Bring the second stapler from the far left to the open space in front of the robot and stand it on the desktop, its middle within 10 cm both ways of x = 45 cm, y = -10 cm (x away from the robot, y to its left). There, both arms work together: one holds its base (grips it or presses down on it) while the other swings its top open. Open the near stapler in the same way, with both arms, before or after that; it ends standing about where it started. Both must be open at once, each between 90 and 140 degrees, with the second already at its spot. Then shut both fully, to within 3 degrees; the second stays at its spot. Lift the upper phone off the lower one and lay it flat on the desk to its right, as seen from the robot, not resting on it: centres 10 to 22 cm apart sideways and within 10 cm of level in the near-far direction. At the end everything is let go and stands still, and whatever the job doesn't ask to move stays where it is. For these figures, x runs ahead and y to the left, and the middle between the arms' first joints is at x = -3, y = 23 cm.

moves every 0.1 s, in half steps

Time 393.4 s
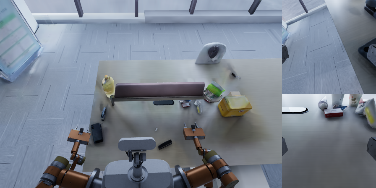C556 R613820390499538592600498502084e621804239 L381819382496538592593535490084e372805233

L516506512497498493500e515512515
R496496501 L559524539492492478500e552538554
R496496501 L616530571487490463500e594558597
L660520585485494456500e615558622
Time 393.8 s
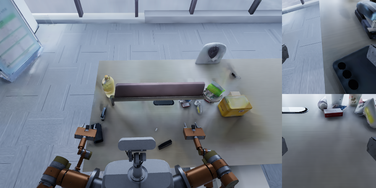C556 R613820390499538592600498501084e621804239 L396823391498545589598517493084e383811244

L666502578486498458500e610542617
L620492552491500474500e577522581
L552494523496502489500e531508537
L511500506
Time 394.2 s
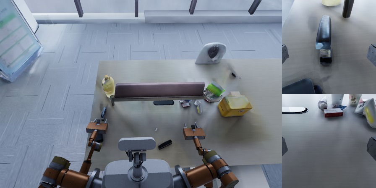C556 R613820390499538592600498501084e621804239 L417822400507549587600500492084e397816258

hold
L502504500
L502504500
L502504500
hold
L500524512494498501468
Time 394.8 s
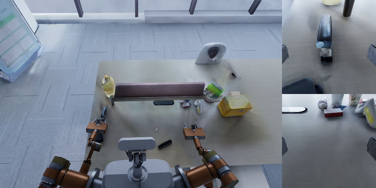C556 R613820390499538592600498501084e621804239 L416823400506550586600500492075e397816259

L499546522487496501468
L500552531488498500487e463506548
L500548531492498500500e449504547
L494528521
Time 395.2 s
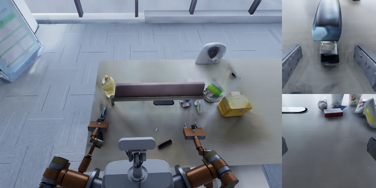C556 R613820390499538592600498501084e621804239 L415834405504556582600501495054e392817267

L501518516
L500522518
L502514511498500500460e478500516
L502502502498500500460e480500510
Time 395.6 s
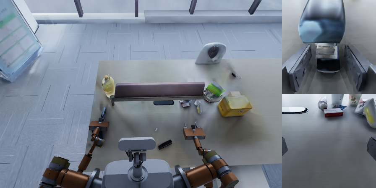C556 R613820390499538592600498501084e621804239 L416836408504557582600500494028e390817270

L500500500500500500467
L500500500500500500479
L500500500500500500480
L500500500500500500480
L500486500
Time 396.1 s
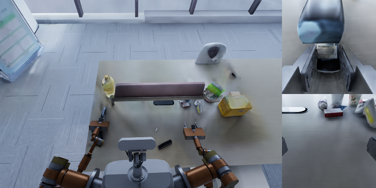C556 R613820390499538592600498501084e621804239 L416836408504557582600500494021e389817270

L500470500
L500462502
L500462502e477498520
L500478500e479498514
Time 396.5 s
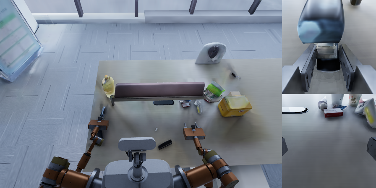C556 R613820390499538592600498501084e621804239 L416830408504558581600500494021e387817273

L498492502
hold
hold
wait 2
R491494502498484498468 L527500497500508500490
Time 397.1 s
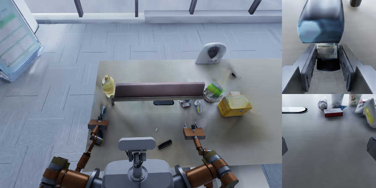C556 R612820390497538592600499504074e624804240 L417830408505558581600501493021e386817274

R480488506496470497468 L552500495500516500490
R482488507497468495487 L567500494500520500490
R483490505499472496500 L571500494500520500490
R487494503498478498500 L560498494500518500490
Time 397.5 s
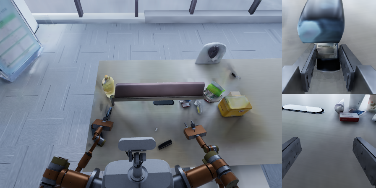C556 R608817392479540589597497524053e649798246 L431830406517558580598500480021e386817276

R487492503498478498500 L560498494500520500490e484498519
R487492505499476496500 L567500494500520500490e485498523
R487492505497476495500 L571498494502522500490
R485492505496476497500 L571498494502522500490
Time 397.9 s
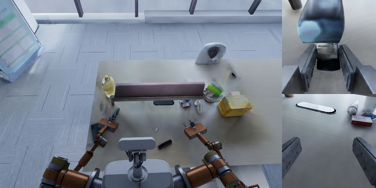C556 R605816392465542584591496541053e668788255 L445830405529558577594500465021e383817281

R485490505498476498500 L570500496500520500490
R487490505498476498500e576440557 L570500496500520500490
R487492503498476498500e573436562 L571498494500522500490
R487494505498478498500 L570498496500522500490
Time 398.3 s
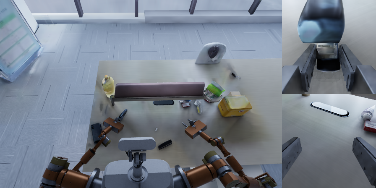C556 R601814393451544576583495556053e684775268 L460830403540558571587500451021e384816287

R487492505499476496500 L570498496500522500490
R487492505499476496500 L570498496500522500490
R489492506498476498500 L572498497500522498490
R487492505496476497500 L572498497500522498490
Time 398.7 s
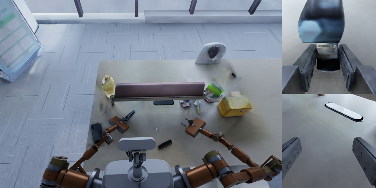C556 R598813393439546565570494571053e696759285 L475830402552558563578499437021e385815296

R490492510496478497500 L570498498502520500490
R486492507498478498500 L572498499502520500490
R485494505498478500500 L572500499500522500490
R485496505496478499500 L572498499500522500490
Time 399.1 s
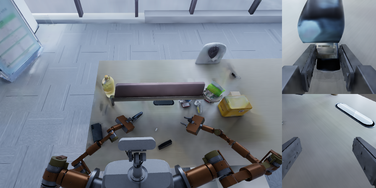C556 R595812394430548553557494582053e697757292 L490830401561557554567500425021e388813305

R485494505496478499500 L569496500500522500490
R485494505498478498500 L569498500500522500490
R485496505498478498500 L571496501502520500490e529484545
R485496505498476500500 L571498501500520500490e534482544
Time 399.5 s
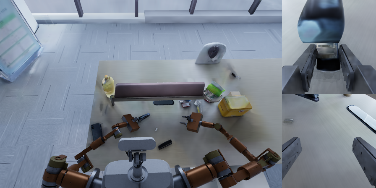C556 R592811395423550539542494591053e694762297 L505830401569558544554500416021e392809316

R485494505498476500500 L573498501500522498490
R484494507498478498500 L571498501500522500490
R484496507498476498500 L569498500500520500490
R484496507498476498500 L571496503500520498490
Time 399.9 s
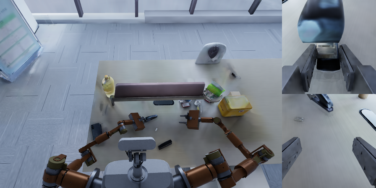C556 R589811396418552524525495597053e690767305 L520831401575558533540500408021e399804327

R485496505498478498500 L571498503500522500490
R485498505498478498500 L573496503500522500490
R485498505498476500500 L573494501500520498490
R484496507498476500500 L571496501500520500490
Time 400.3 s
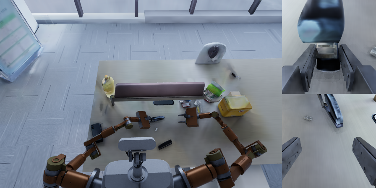C556 R586811396416553508508497600053e685771315 L535831401579558520525500403021e408797337

R482496507498476498500 L571496501500522500490
R485498505500478498500 L565496503500520500490
R491498504500488500500 L538494502500510498490
R491498504498486500500 L531504500500508498490
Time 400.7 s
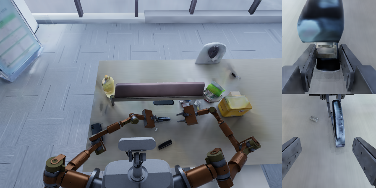C556 R583810397416554496494498600053e680774323 L546831401581557511513501401021e419789343

R489500502498482498500 L531514498500510500490e531472519
R487498505500484498500e462524533 L531510498500508500490e531470519
R491498504498486498500e464524525 L524506501500506500490
R492500500498490500500 L516506499
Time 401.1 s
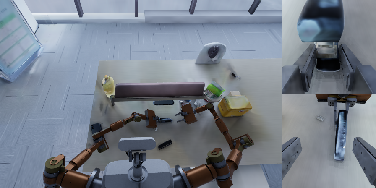C556 R581811397418555486483499599053e673777330 L551834401581558506508500400021e424785345

R493498503500490500500 L508508500
R493500503500488500500 L504510501
R493498503500490500500e469518520 L504510501e502490509
R494500501498492500500e468520516 L502510500e500490510
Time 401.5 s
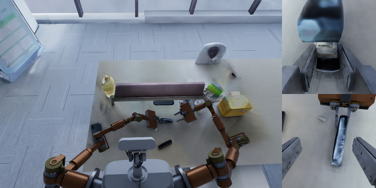C556 R580810398419555480476499597053e668779334 L552836400582557506507500400021e426784346

R492500500498492500500 L500510502500502500490
R493500503500490498500 L502510500
R493498503500490498500 L502508500
R496498501e480512510 L500506498
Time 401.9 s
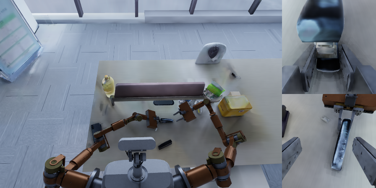C556 R579810398421556475470500595053e664780338 L553837401582557505507500400021e426783346

Re486512499
hold
hold
hold
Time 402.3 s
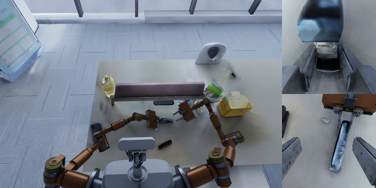C556 R578810398421556475469500595053e663781338 L553837401582557506507500400021e426783346

hold
hold
R487512503502508488500
R474522507505514475500
R468524506507516469500
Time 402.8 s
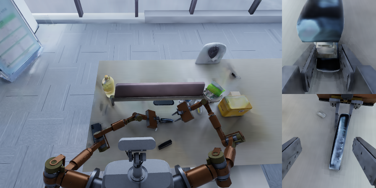C556 R575814398427566481476502597053e663782338 L553837401582557506507500400021e426783346

R469524504507516469500e476516505
R468522506506514471500e463524509
R466524505506514471500
R466528505507516469500
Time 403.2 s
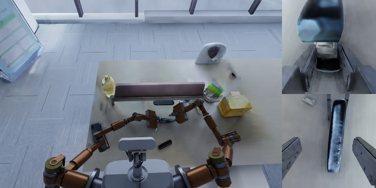C556 R569819399443582491489503599053e657785340 L553837401582557506507500400021e426783346

R464528507507516469500e445524521
R462538506506514473500e429536516
R458546504505512477500
R469544502503506484500
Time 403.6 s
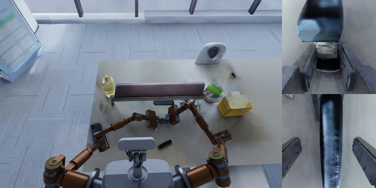C556 R561828400459591499499500600053e646790343 L553837401582557506507500400021e426783346

R477536501e457532489
R488520500500500500471e468526485
R495508497500500500471
R500500500500500500490
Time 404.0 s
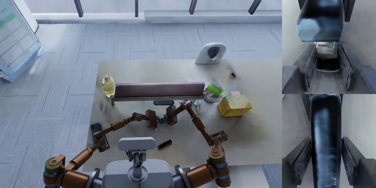C556 R559831402461592501500499600027e641793342 L553837401582557506506501400021e426783346

hold
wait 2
R500488498499500516500
R502478498500500531500
R507478497499500536500
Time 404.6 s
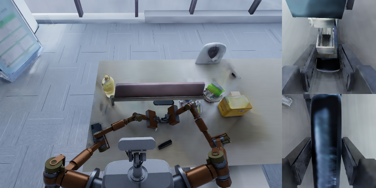C556 R560828401448585500500499600027e645794337 L553837401582556505507500400021e427783346

R510478500499500536500e511524449
R510478500499500536500e502526451
R511480498499500536500
R513482499499500536500
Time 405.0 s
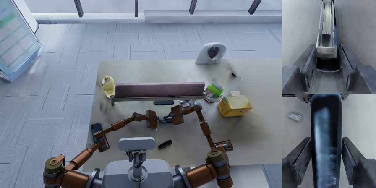C556 R562823401427568500500500600027e647798328 L553837401582556506507500400021e427783346

R515482499499500536500
R516482499499498536500
R516484499499498536500
R518484500500500537500
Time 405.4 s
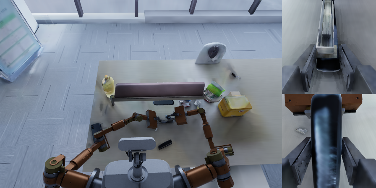C556 R565819402411546499499501600027e647801322 L553837401582556506507500400021e427783346

R520486500501500535500
R525486499499500535500
R529484500499498536500
R541488500500498531500
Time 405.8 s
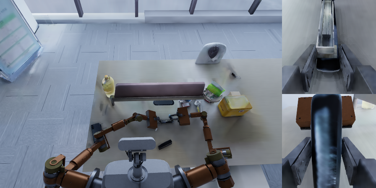C556 R570815401402520498498502600027e644803319 L553837400582556505507500400021e427783346

R549490500499498522500
R533494501500500510506
R528502502
R533506501
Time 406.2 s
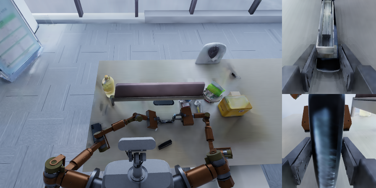C556 R577814401401513497498502600027e645802320 L553837400582556505507500400021e427783346

R535506501500498500500
R524506501e500496510
R518508502
R514508501
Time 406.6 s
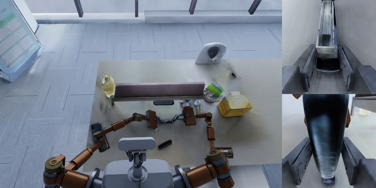C556 R582816402401513497497502600027e646801321 L553837400582556505506500400021e427783346

R512508500
R512508500
R512506502
R510506502
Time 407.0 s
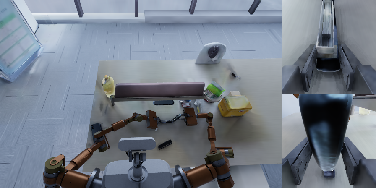C556 R585817402401513497497502600027e647801321 L553837400582556505507500400021e427783346

R510506500502498500500
R508506500
R504504501
hold
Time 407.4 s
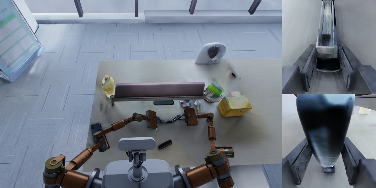C556 R586818402401512496496502600027e647800322 L553837400582556505506500400021e427783346

hold
hold
R502500500500500498525 L500496502500500500532
R500500500500500498525 L500494502500500500532
R500500500498500500509 L500496500500500500520
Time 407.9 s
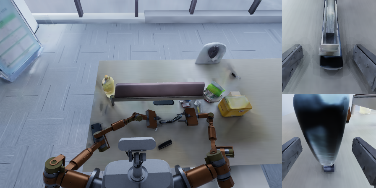C556 R586818402401513496496501600052e647800322 L553837401582557506506501400052e426783346

hold
hold
hold
R522496501 L484482499
R547494502 L468464497
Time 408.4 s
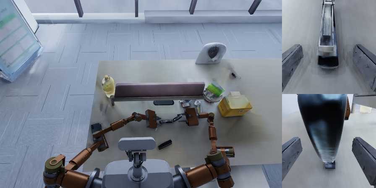C556 R589818401401514495496502600052e649799322 L551834400582557505506500400052e423784347

R558494488500498498500 L465458480499496504500
R559494473503494495500 L473454462498492510500
R539496480503496495500 L482472470500496508500e462496515
R516502462502494492500 L498480461500494508500e484496507
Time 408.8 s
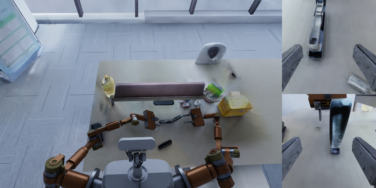C556 R599816397402517493493500600052e655796320 L546826394579561508511499401052e414785349

R504506440502488490500 L507482446497488514500
R503510435502488490500 L513480439497492514500
R495510438502488488500 L513482439497492514500
R485510436503486486500 L514482435497488514500
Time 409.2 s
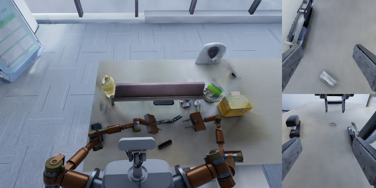C556 R598818384404525484483499599052e659797312 L548822382571569513519498402052e417785348

R484508441503488486500 L513482437498490512500
R477510444503488486500 L513486439497490514500
R467512444505486487500 L514486435497488516500
R466512450504486489500e492510480 L515486436497490514500e539486498
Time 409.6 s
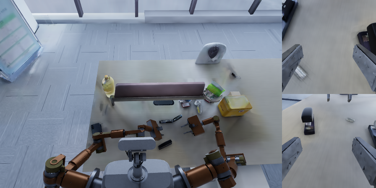C556 R593820372409535476474498596052e661797306 L551820368562577516528498404052e425785344

R461512453502486488500e487512485 L514490435497490514500e541482500
R455512454503486486500 L513490437497490514500
R459510461502488488500 L513492439497490514500
R468508469502490490500 L511494449498492512500
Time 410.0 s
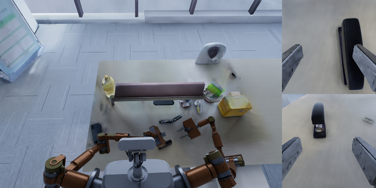C556 R585822364416543469465499594052e659799304 L553818356552583518536498407052e434783343

R475508474502492492500 L509496459498494508500e529476506
R478506479503494495500 L507498469499494506500e519472514
R483504484501494496500 L505498478499496506500
R488502489 L506498483
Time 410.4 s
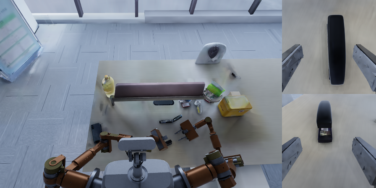C556 R580824359419547466461500592052e658800303 L554818350548586519539499408052e438779344

R489502492501498496500 L505498485500498502500
R490502490 L503500486499496504500e511474517
R491502492500498498500 L503500486e508468522
R493502494500496498500 L504496493
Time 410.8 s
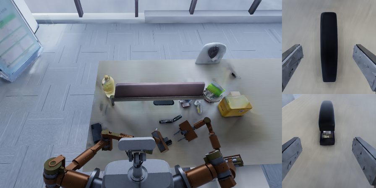C556 R579824358420549464459500591052e658800303 L554818347545587520541500409052e441775346

R493502494 L502500492500498502500
R493502492 L502500490
R493502492500498498500 L502498490500498502500e509476514
R496502497 L501500494e505476517
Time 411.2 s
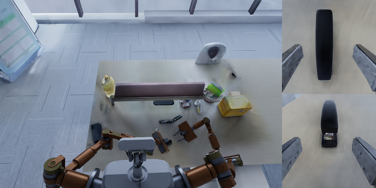C556 R577825356421550463458500591052e657801303 L555818345544588520542500409052e442773346

hold
hold
hold
R491508496503500496500 L511516508497500505500
R479518494503500495500 L519532516493500513500
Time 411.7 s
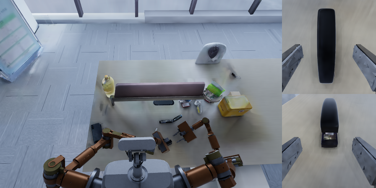C556 R576826356422551464458500591052e657801303 L556821347541589519542500409052e444771347

R468528489504500493500 L521538519494500511500
R462536486504500491500 L523540515496500507500e531474496
R462536484504500493500 L518536510e522476501
R464534484503500495500 L512526509
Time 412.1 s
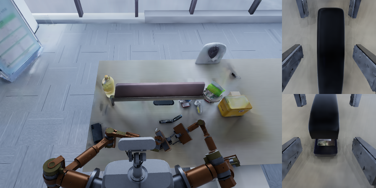C556 R568833353425557465458500591052e653803302 L560828350536592517542500409052e449767346

R472526488 L505514505
R480520490 L502504500
R491510494500498500470 L502500498500500502472e504484509
R498502500500498500470 L500500498500500502472e504484509
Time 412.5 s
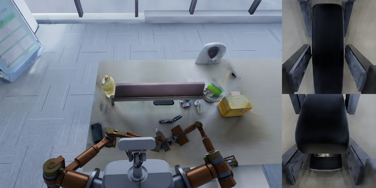C556 R565836351426557465457500590032e651805300 L560830349536592516542500409031e450766346

R500500502500500500489 L500498502500500500490
R500502500500500500493
R500502500500500500493
R500500500500500500493
R500502500 L498490500507500485500
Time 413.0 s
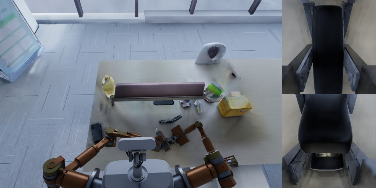C556 R565836351426557465457500590030e651805300 L560829349537591517542500409027e449766347

L496482497514500470500
L493480496515502466500
L491482496515502468500
L486486499515498468500
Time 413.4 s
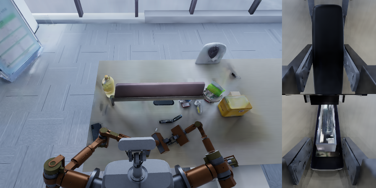C556 R565836352426557465457500590030e651805300 L559825349558577527542500409027e435775349

L487484495515500466500
L485484493515500466500e431550488
L483486492515500468500e433552478
L483486492515502468500
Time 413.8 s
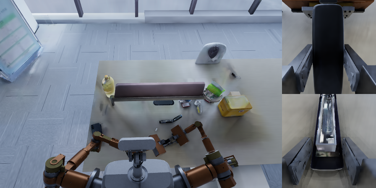C556 R565836352426557465457500590030e651805301 L556821348575557535542500409027e420787344

L483488494515500466500
L481492492515500466500
L480492490515500468500
L476492487515500468500
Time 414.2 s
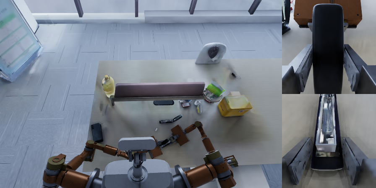C556 R564836352426557465457499590030e651805301 L553818347586532540542500409027e407800332

L472492486515500468500
L459498479511500476500
L450502475508500483500e440536426
L469502481504500493500
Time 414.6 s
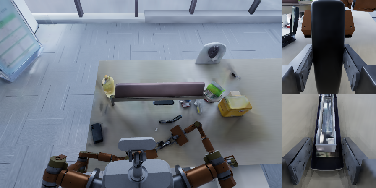C556 R564836351425557465457500590030e651805300 L545816343590514542542501409027e395809316

L474512486
L472512488
L472512486
L478512489
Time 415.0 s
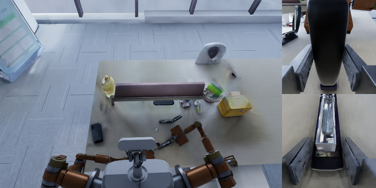C556 R564836351426557465457500590030e651805300 L540817341590513542543501410027e390810313

L489506494
L493508496
L491510494
L491510494
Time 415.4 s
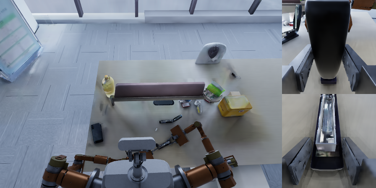C556 R564836351426557465457500590030e651805300 L538818340590513543543501410027e388810312

L491508494
L493508496
L493508496
L493508494
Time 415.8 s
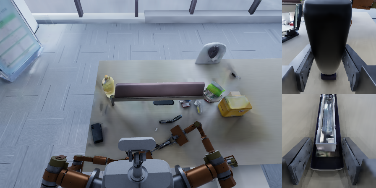C556 R564836351426557465457500590030e651805300 L537819339590512542543501410027e387811310

L495508495e495504487
L498504498
hold
hold
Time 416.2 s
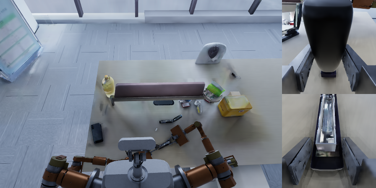C556 R564836351426557465457500590030e651805300 L536819339590512543543501410027e387811310

hold
R500498500500500500523 L506498501493500515500
R500496500500500500523 L511492504486500528500
R500498500498500500508 L517488506481502531500
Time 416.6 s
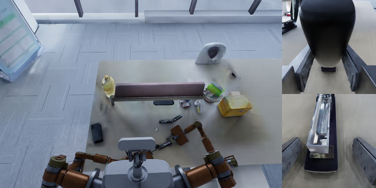C556 R564836351426557465457500590053e651805301 L538819339587528541542500409027e391808318

L517490508483502533500
R513486507 L517488508485500534500
R526472512 L519488508485500532500
R539464520500502502500 L520488510488500530500
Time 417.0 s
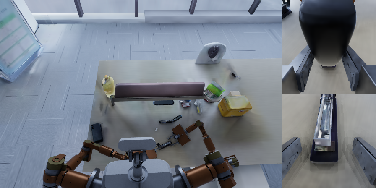C556 R568833353426557464457501590053e653804301 L541818340577553535542500409026e404798335

R548458526499504504500 L517492508486500530500
R534470521 L513494505490500518500e548472524
R535480526498506508500 L511496506492500517500e541476517
R549480537497512514500 L511498506492500521500
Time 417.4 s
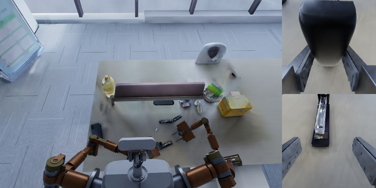C556 R577827359422553468461499592053e657801303 L544817341568567531542499409026e416790342

R553478542495514513500 L511498506489500522500
R532488523496506507500 L507496504493500513500
R530488523496506507500 L507498504495500513500
R546482536496512511500 L511500504492500519500
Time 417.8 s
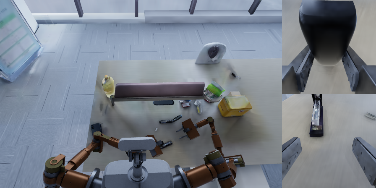C556 R585824365416546472468499595053e660799304 L546817342559576526542499409026e425784346

R549480541497512516500 L513500505492500521500
R532488525498506510500 L507498504495500513500
R526490530496508509500 L509500504493500513500e533458519
R535484546495512513500 L515504507490500518500e546446522
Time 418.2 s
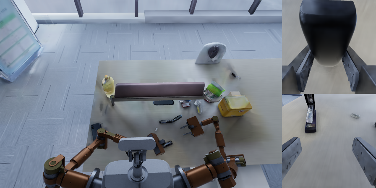C556 R594821372410538477475499597053e661798306 L549817344549584522541500409027e434776349

R542480554495514515500 L518502510491500523500
R530482561496514518500 L522508511492500519500
R517486567496514518500 L528514512493500513500
R513486566495514515500 L528516512496500509500
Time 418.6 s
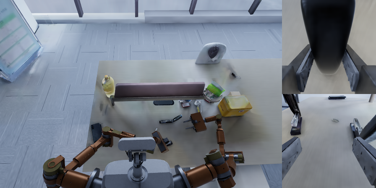C556 R600818386405527486485500599053e659797313 L553820346538591517541500409026e443768349

R508490540498508510500 L517510508497500505500e523468507
R499492533498506508500 L513514507e514472509
R495494536498508510500 L514520509
R494494538498508508500 L516522510
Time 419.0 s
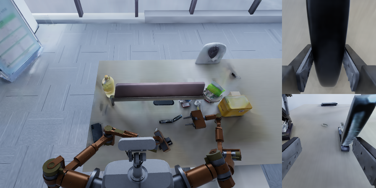C556 R600817393403520491491500600053e656797318 L557824348537592516541499409027e447764349

R496496530497506505500 L513518507
R497496522499504506500 L509512504e509484504
R498496518 L505512503e507482508
R499496516499502504500 L503510505
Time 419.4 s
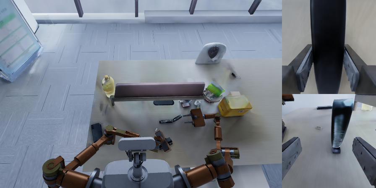C556 R600816398402517494494501600053e654797321 L559827348537592516541499409027e449763349

R497498514 L502512502
R498498510497502504500 L504510501
R498496510 L502510500e505488505
R498498510500502502500 L502510502e505484507
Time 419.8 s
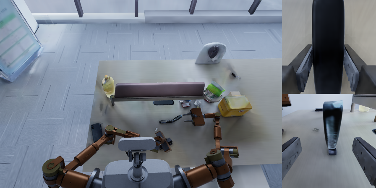C556 R600816400401515495495501600053e653797323 L560829348537592516541499409027e449762349

R498498512 L501508504
R498500508 L502506502
R499498504
hold
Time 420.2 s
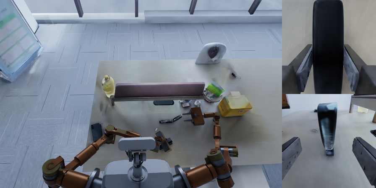C556 R599816402401515496496501600053e652797324 L560830349537592516541499409026e450761349

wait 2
R480502498500502502500
R460504498
R447506497
R447508497500502500500
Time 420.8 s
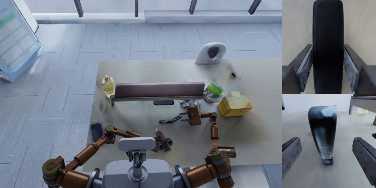C556 R591816402401514497497500600053e649799322 L560830349537592516541499409026e450761350

R456506497 Le502484509
R466504497 Le504480509
R482502498500500500471 L500500502502500500520
R496502499500500500471 L500502500500500500520
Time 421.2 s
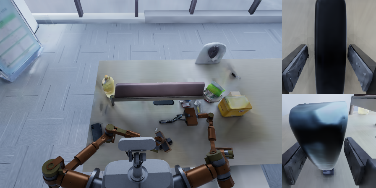C556 R585817402401514498498500600031e646801321 L560830349536592516541500409043e450760350

R500500500500500500489 L500500498500500500506
hold
hold
hold
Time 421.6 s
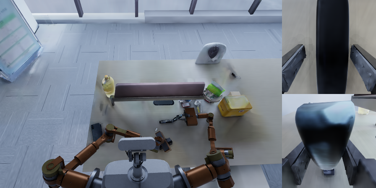C556 R585817402401514498498500600027e647801321 L559831349536592516541500409046e450759351

R492496500499500484507 L496492499500500500538
R482494500498500469500 L493484496500500500538
R478494497501500464500 L493478496500500500518
R480494500501500464500 L491476496
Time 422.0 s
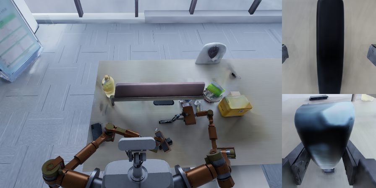C556 R581816402406534498498502600027e650800320 L558827348536592516541500409084e449758352

R480496500502500462500 L488472498
R478498499502500462500 L486472499500500498500e485476521
R478500499501500464500 L482472507501504494500e471478531
R478500499501500464500 L477472514502508492500
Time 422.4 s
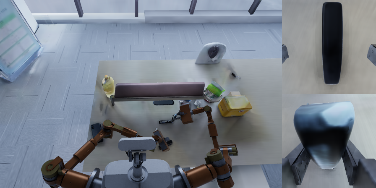C556 R576816401419559498499502600027e652797324 L555822348539591515540499408084e444755357

R477500501502500462500 L476478519502508490500
R479502502502500462500 L477484520502508488500
R479504502501500464500e472492545 L477490522502508488500
R477504501501500464500e461494549 L477492522502508488500
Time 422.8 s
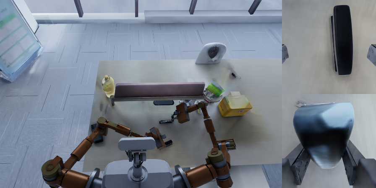C556 R572817401439579499500502600027e650793333 L550818352547587514534497406084e434756362

R477504501501500464500 L477492522502508488500
R477508501502500462500 L477492522502510488500
R477510501502500462500 L477494522502510488500
R477512501501500464500e431500547 L477494522502508490500
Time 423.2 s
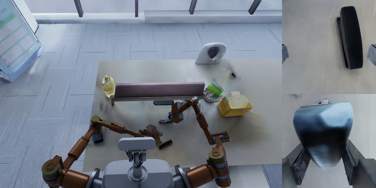C556 R568819401464593499501501600027e640791344 L545816357556582512527496404084e422758365

R471520502501500465500e419508536 L477492520502508490500
R463528500501500465500 L479490520502508488500
R461536500502500480500 L477492522502508488500
R463544500503500495500 L477494522502508488500
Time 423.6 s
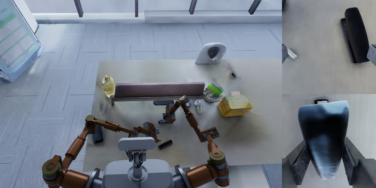C556 R560825402482598500500500600027e626794349 L541814361563577510520496402084e412759367

R478542499e465530474 L477494522502510488500
R488536498e465530472 L477492520502510488500
R493528496 L477492522502508490500
R496518499 L477492520502508490500
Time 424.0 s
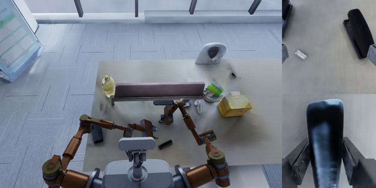C556 R558832402482598501501499600027e621798345 L537812365570571507513497401084e402760368

R498508500500500500520 L477492522502508488500
R500502498500500500520e479514485 L477492520502508488500
R500500498500500500506e473516484 L477494520502508488500
L479492520502510488500
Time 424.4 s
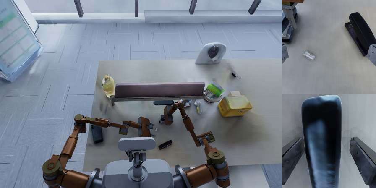C556 R558833402482598501501499600046e618800343 L533810369577564503506498400084e392759369

L477492522502508490500
L477492522502508490500
R506474501500500502538e480504498 L479492520502508488500
R510448500501500504538e479500504 L479492520500508490500
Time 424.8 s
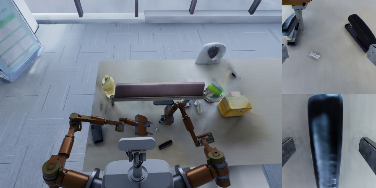C556 R559830401482598500501500600075e618800342 L528809373582558498499499400084e385756370

R513444499500498512518 L484494517500506492500
R514452501499496516500 L489494514501502494500e485490501
R512460500499498514500 L492496509503502496500e490496500
R510468500500498512500 L493498505501504496500
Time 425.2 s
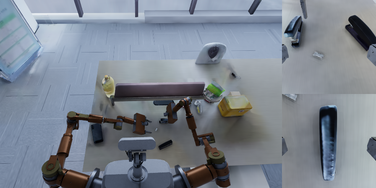C556 R561820401471596499499500600084e618799343 L526808375584554496496500400084e382752371

R510476500500498512500e493504492 L495500503
R510482500500498512500e492506490
R508486500498498510500
R504488499498498510500
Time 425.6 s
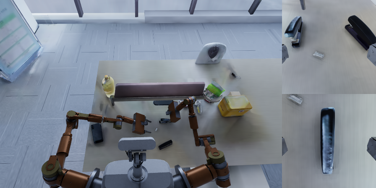C556 R563816401464593499497500600084e618799342 L525808376584554496495500400084e382751371

R504490499500498508500
R504492499501498506500
R504492499499500506500
R504492501499500506500
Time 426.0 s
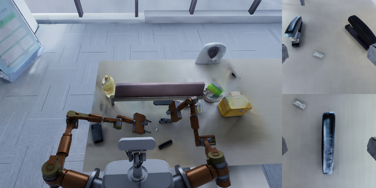C556 R563814401459591498496500600084e619799342 L525808376584554496495500400084e382751371

R504492501
R504496499
R502500500e489504496
Re489504496
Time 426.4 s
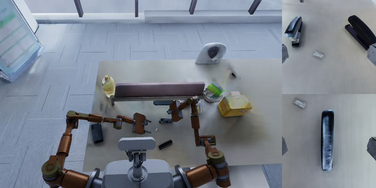C556 R564813402458591498496500600084e619799342 L525808376584554496495500400084e382751371

hold
hold
hold
L498500500500498502500e500500500
L487506501495496505500e494498499
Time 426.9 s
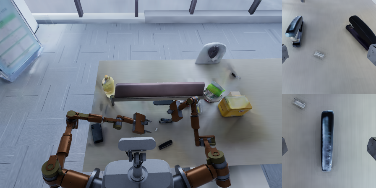C556 R564813402458591498496500600084e618799342 L525808376584554496496499400084e381750371

L474514505490492508500e486494499
L459520510485488513500e478490499
L447524511482484517500e471484500
L434528513478478518500e465482499
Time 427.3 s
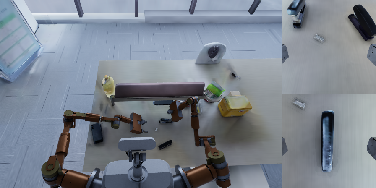C556 R564813402458591498496500600084e618799342 L516812378578562497507487401084e377748371

L423530515477476522500e460480498
L409534516474472525500e456476497
L401534514472466525500e452474496
L391534514472462527500e448472493
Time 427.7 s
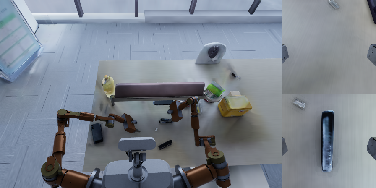C556 R564813402458591498496500600084e618799342 L496820380566575499532471410084e367743371

L385532513473460529500e447472491
L379528511473456529500e445472489
L374524508473452529500e444470486
L370520506476450528500e442470482
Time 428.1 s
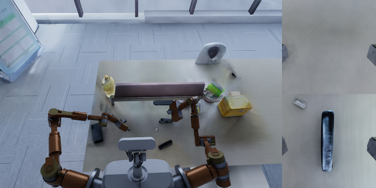C556 R564813402458591498496500600084e618799342 L471826382548588501566465434084e356737368

L369518501478448528500e443472480
L370514497480446528500e445472478
L375508494482448527500e448472477
L377504491486450526500e450474475
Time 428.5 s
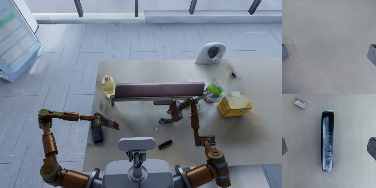C556 R564813402458591498496500600084e618799342 L444829380528596502592474470084e345732364

L384500490489450524500e452476476
L390498487489452522500e456478475
L401496485492454521500e460480475
L411494484494458519500e464484476
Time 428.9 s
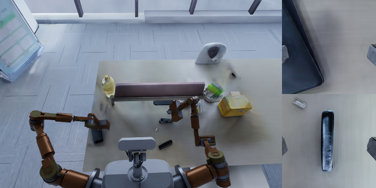C556 R564813402458591498496500600084e618799342 L422829377512599501599488505084e336727359

L421492486496464518500e470486479
L433492486497470514500e474488480
L449492489500476512500e479490483
L462494494500480508500e486494489
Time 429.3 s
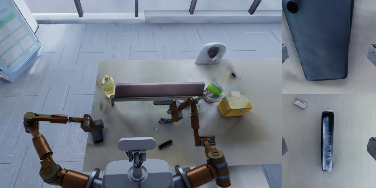C556 R564813402458591498496500600084e618799342 L409827374502600500597498526084e331725355

L478498497499488504500e491496492
L492498500e496498497
hold
hold
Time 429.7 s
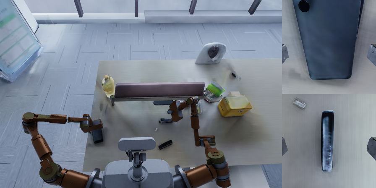C556 R564813402458591498496500600084e618799342 L407827373501600499596499528084e330724354

hold
hold
L499510506502496500500
L499518506
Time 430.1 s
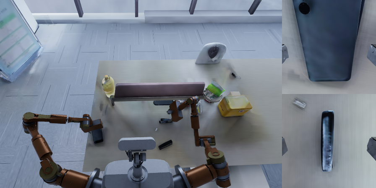C556 R564813402458591498496500600084e618799342 L407828374501600500595500530084e330725354

L499518504500496500500
L499512504500494500500
L500506502e497520495
L500506502e497524493
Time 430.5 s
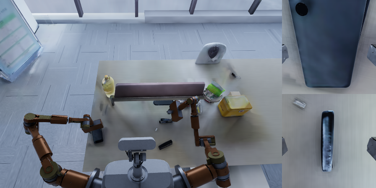C556 R564813402458591498496500600084e618799342 L407830375501600500594499533084e330727354

L498512500
L500512498
L500510500
L500508500
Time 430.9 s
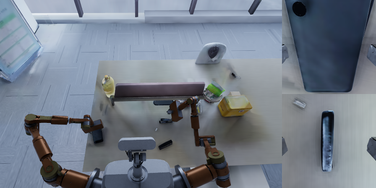C556 R564813402458591498496500600084e618799342 L407832375501600500594500533084e330730354

L500504500e499514496
Le499514496
hold
hold
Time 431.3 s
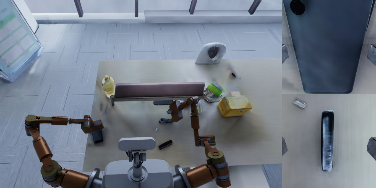C556 R564813402458591498496500600084e618799342 L407833374501600500594499533084e330731353

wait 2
L500508502
L500516500
L500516500
L500512498
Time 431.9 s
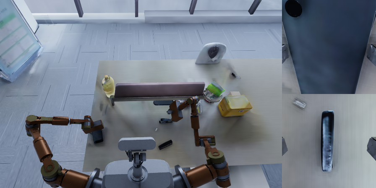C556 R564813402458591498496500600084e618799342 L407835375500600500594500533084e330732353

L500506500500500500460
L500502500500500500460e497512495
L498500500500500500460e497512495
L498502498500500500460
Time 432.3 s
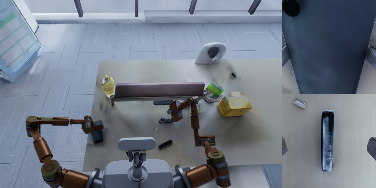C556 R564813402458591498496500600084e618799342 L407835375501600500594499533079e330734353

L500502500500500500460
L500480500
L500460500
L500474500
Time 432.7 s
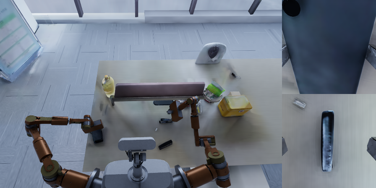C556 R564813402458591498496500600084e618799342 L407832374501600500594500533079e330732353

L500492502
hold
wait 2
L524500501
L549500502
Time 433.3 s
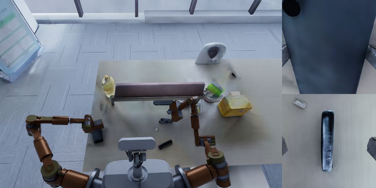C556 R564813402458591498496500600084e618799342 L409831375500600500594500533079e332732354

L565500501
L571502501
L555502501
L555500501e545526522
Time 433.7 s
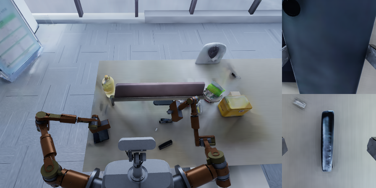C556 R564813402458591498496500600084e618799342 L422831375500600500595500533079e343735362

L565502501e556530526
L567502500
L563502501
L567504500
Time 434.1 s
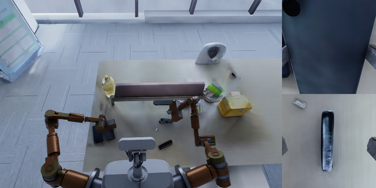C556 R564813402458591498496500600084e618799342 L436832375500600500594500533079e354739367

L553502501
L541512500
L538524502
L527526499e526528501
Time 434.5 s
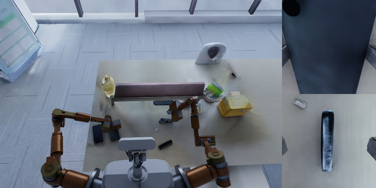C556 R564813402458591498496500600084e618799342 L445835376500600500595500533079e362741370

L511522498e511526496
L502518498
L500512500
L500506500500500500514
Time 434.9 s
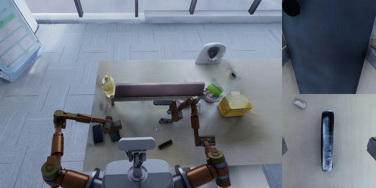C556 R564813402458591498496500600084e618799342 L445838376500600500594500533079e363744369

L500502500500500500507
hold
hold
hold
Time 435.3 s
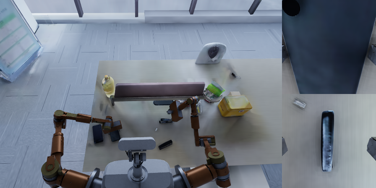C556 R564813402458591498496500600084e618799342 L445838376500600500594500533086e363744369

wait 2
L500474500
L500448500
L502430502
L500422502
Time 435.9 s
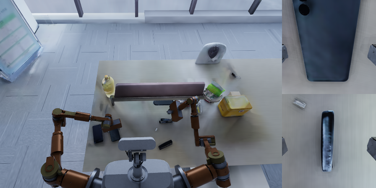C556 R564813402458591498496500600084e618799342 L445828376500600500595500532085e363740370

L502452502
L502486502
hold
hold
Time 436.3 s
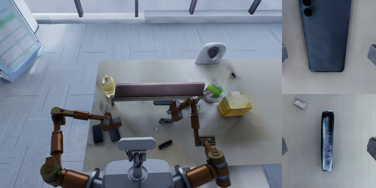C556 R564813402458591498496500600084e618799342 L446823376501600500595499532085e362737371

hold
hold
hold
hold
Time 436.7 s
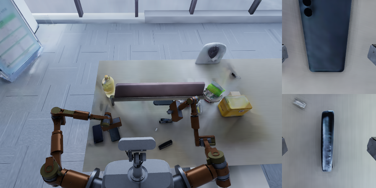C556 R564813402458591498496500600084e618799342 L446823376501600500595499532085e362737371

hold
hold
hold
hold
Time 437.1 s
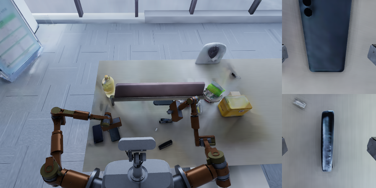C556 R564813402458591498496500600084e618799342 L446823376501600500595499532085e362737371

hold
hold
hold
hold
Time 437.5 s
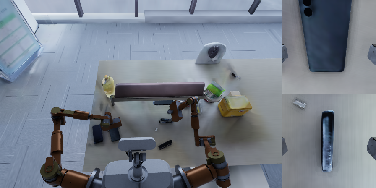C556 R564813402458591498496500600084e618799342 L446823376501600500595499532085e362737371

done
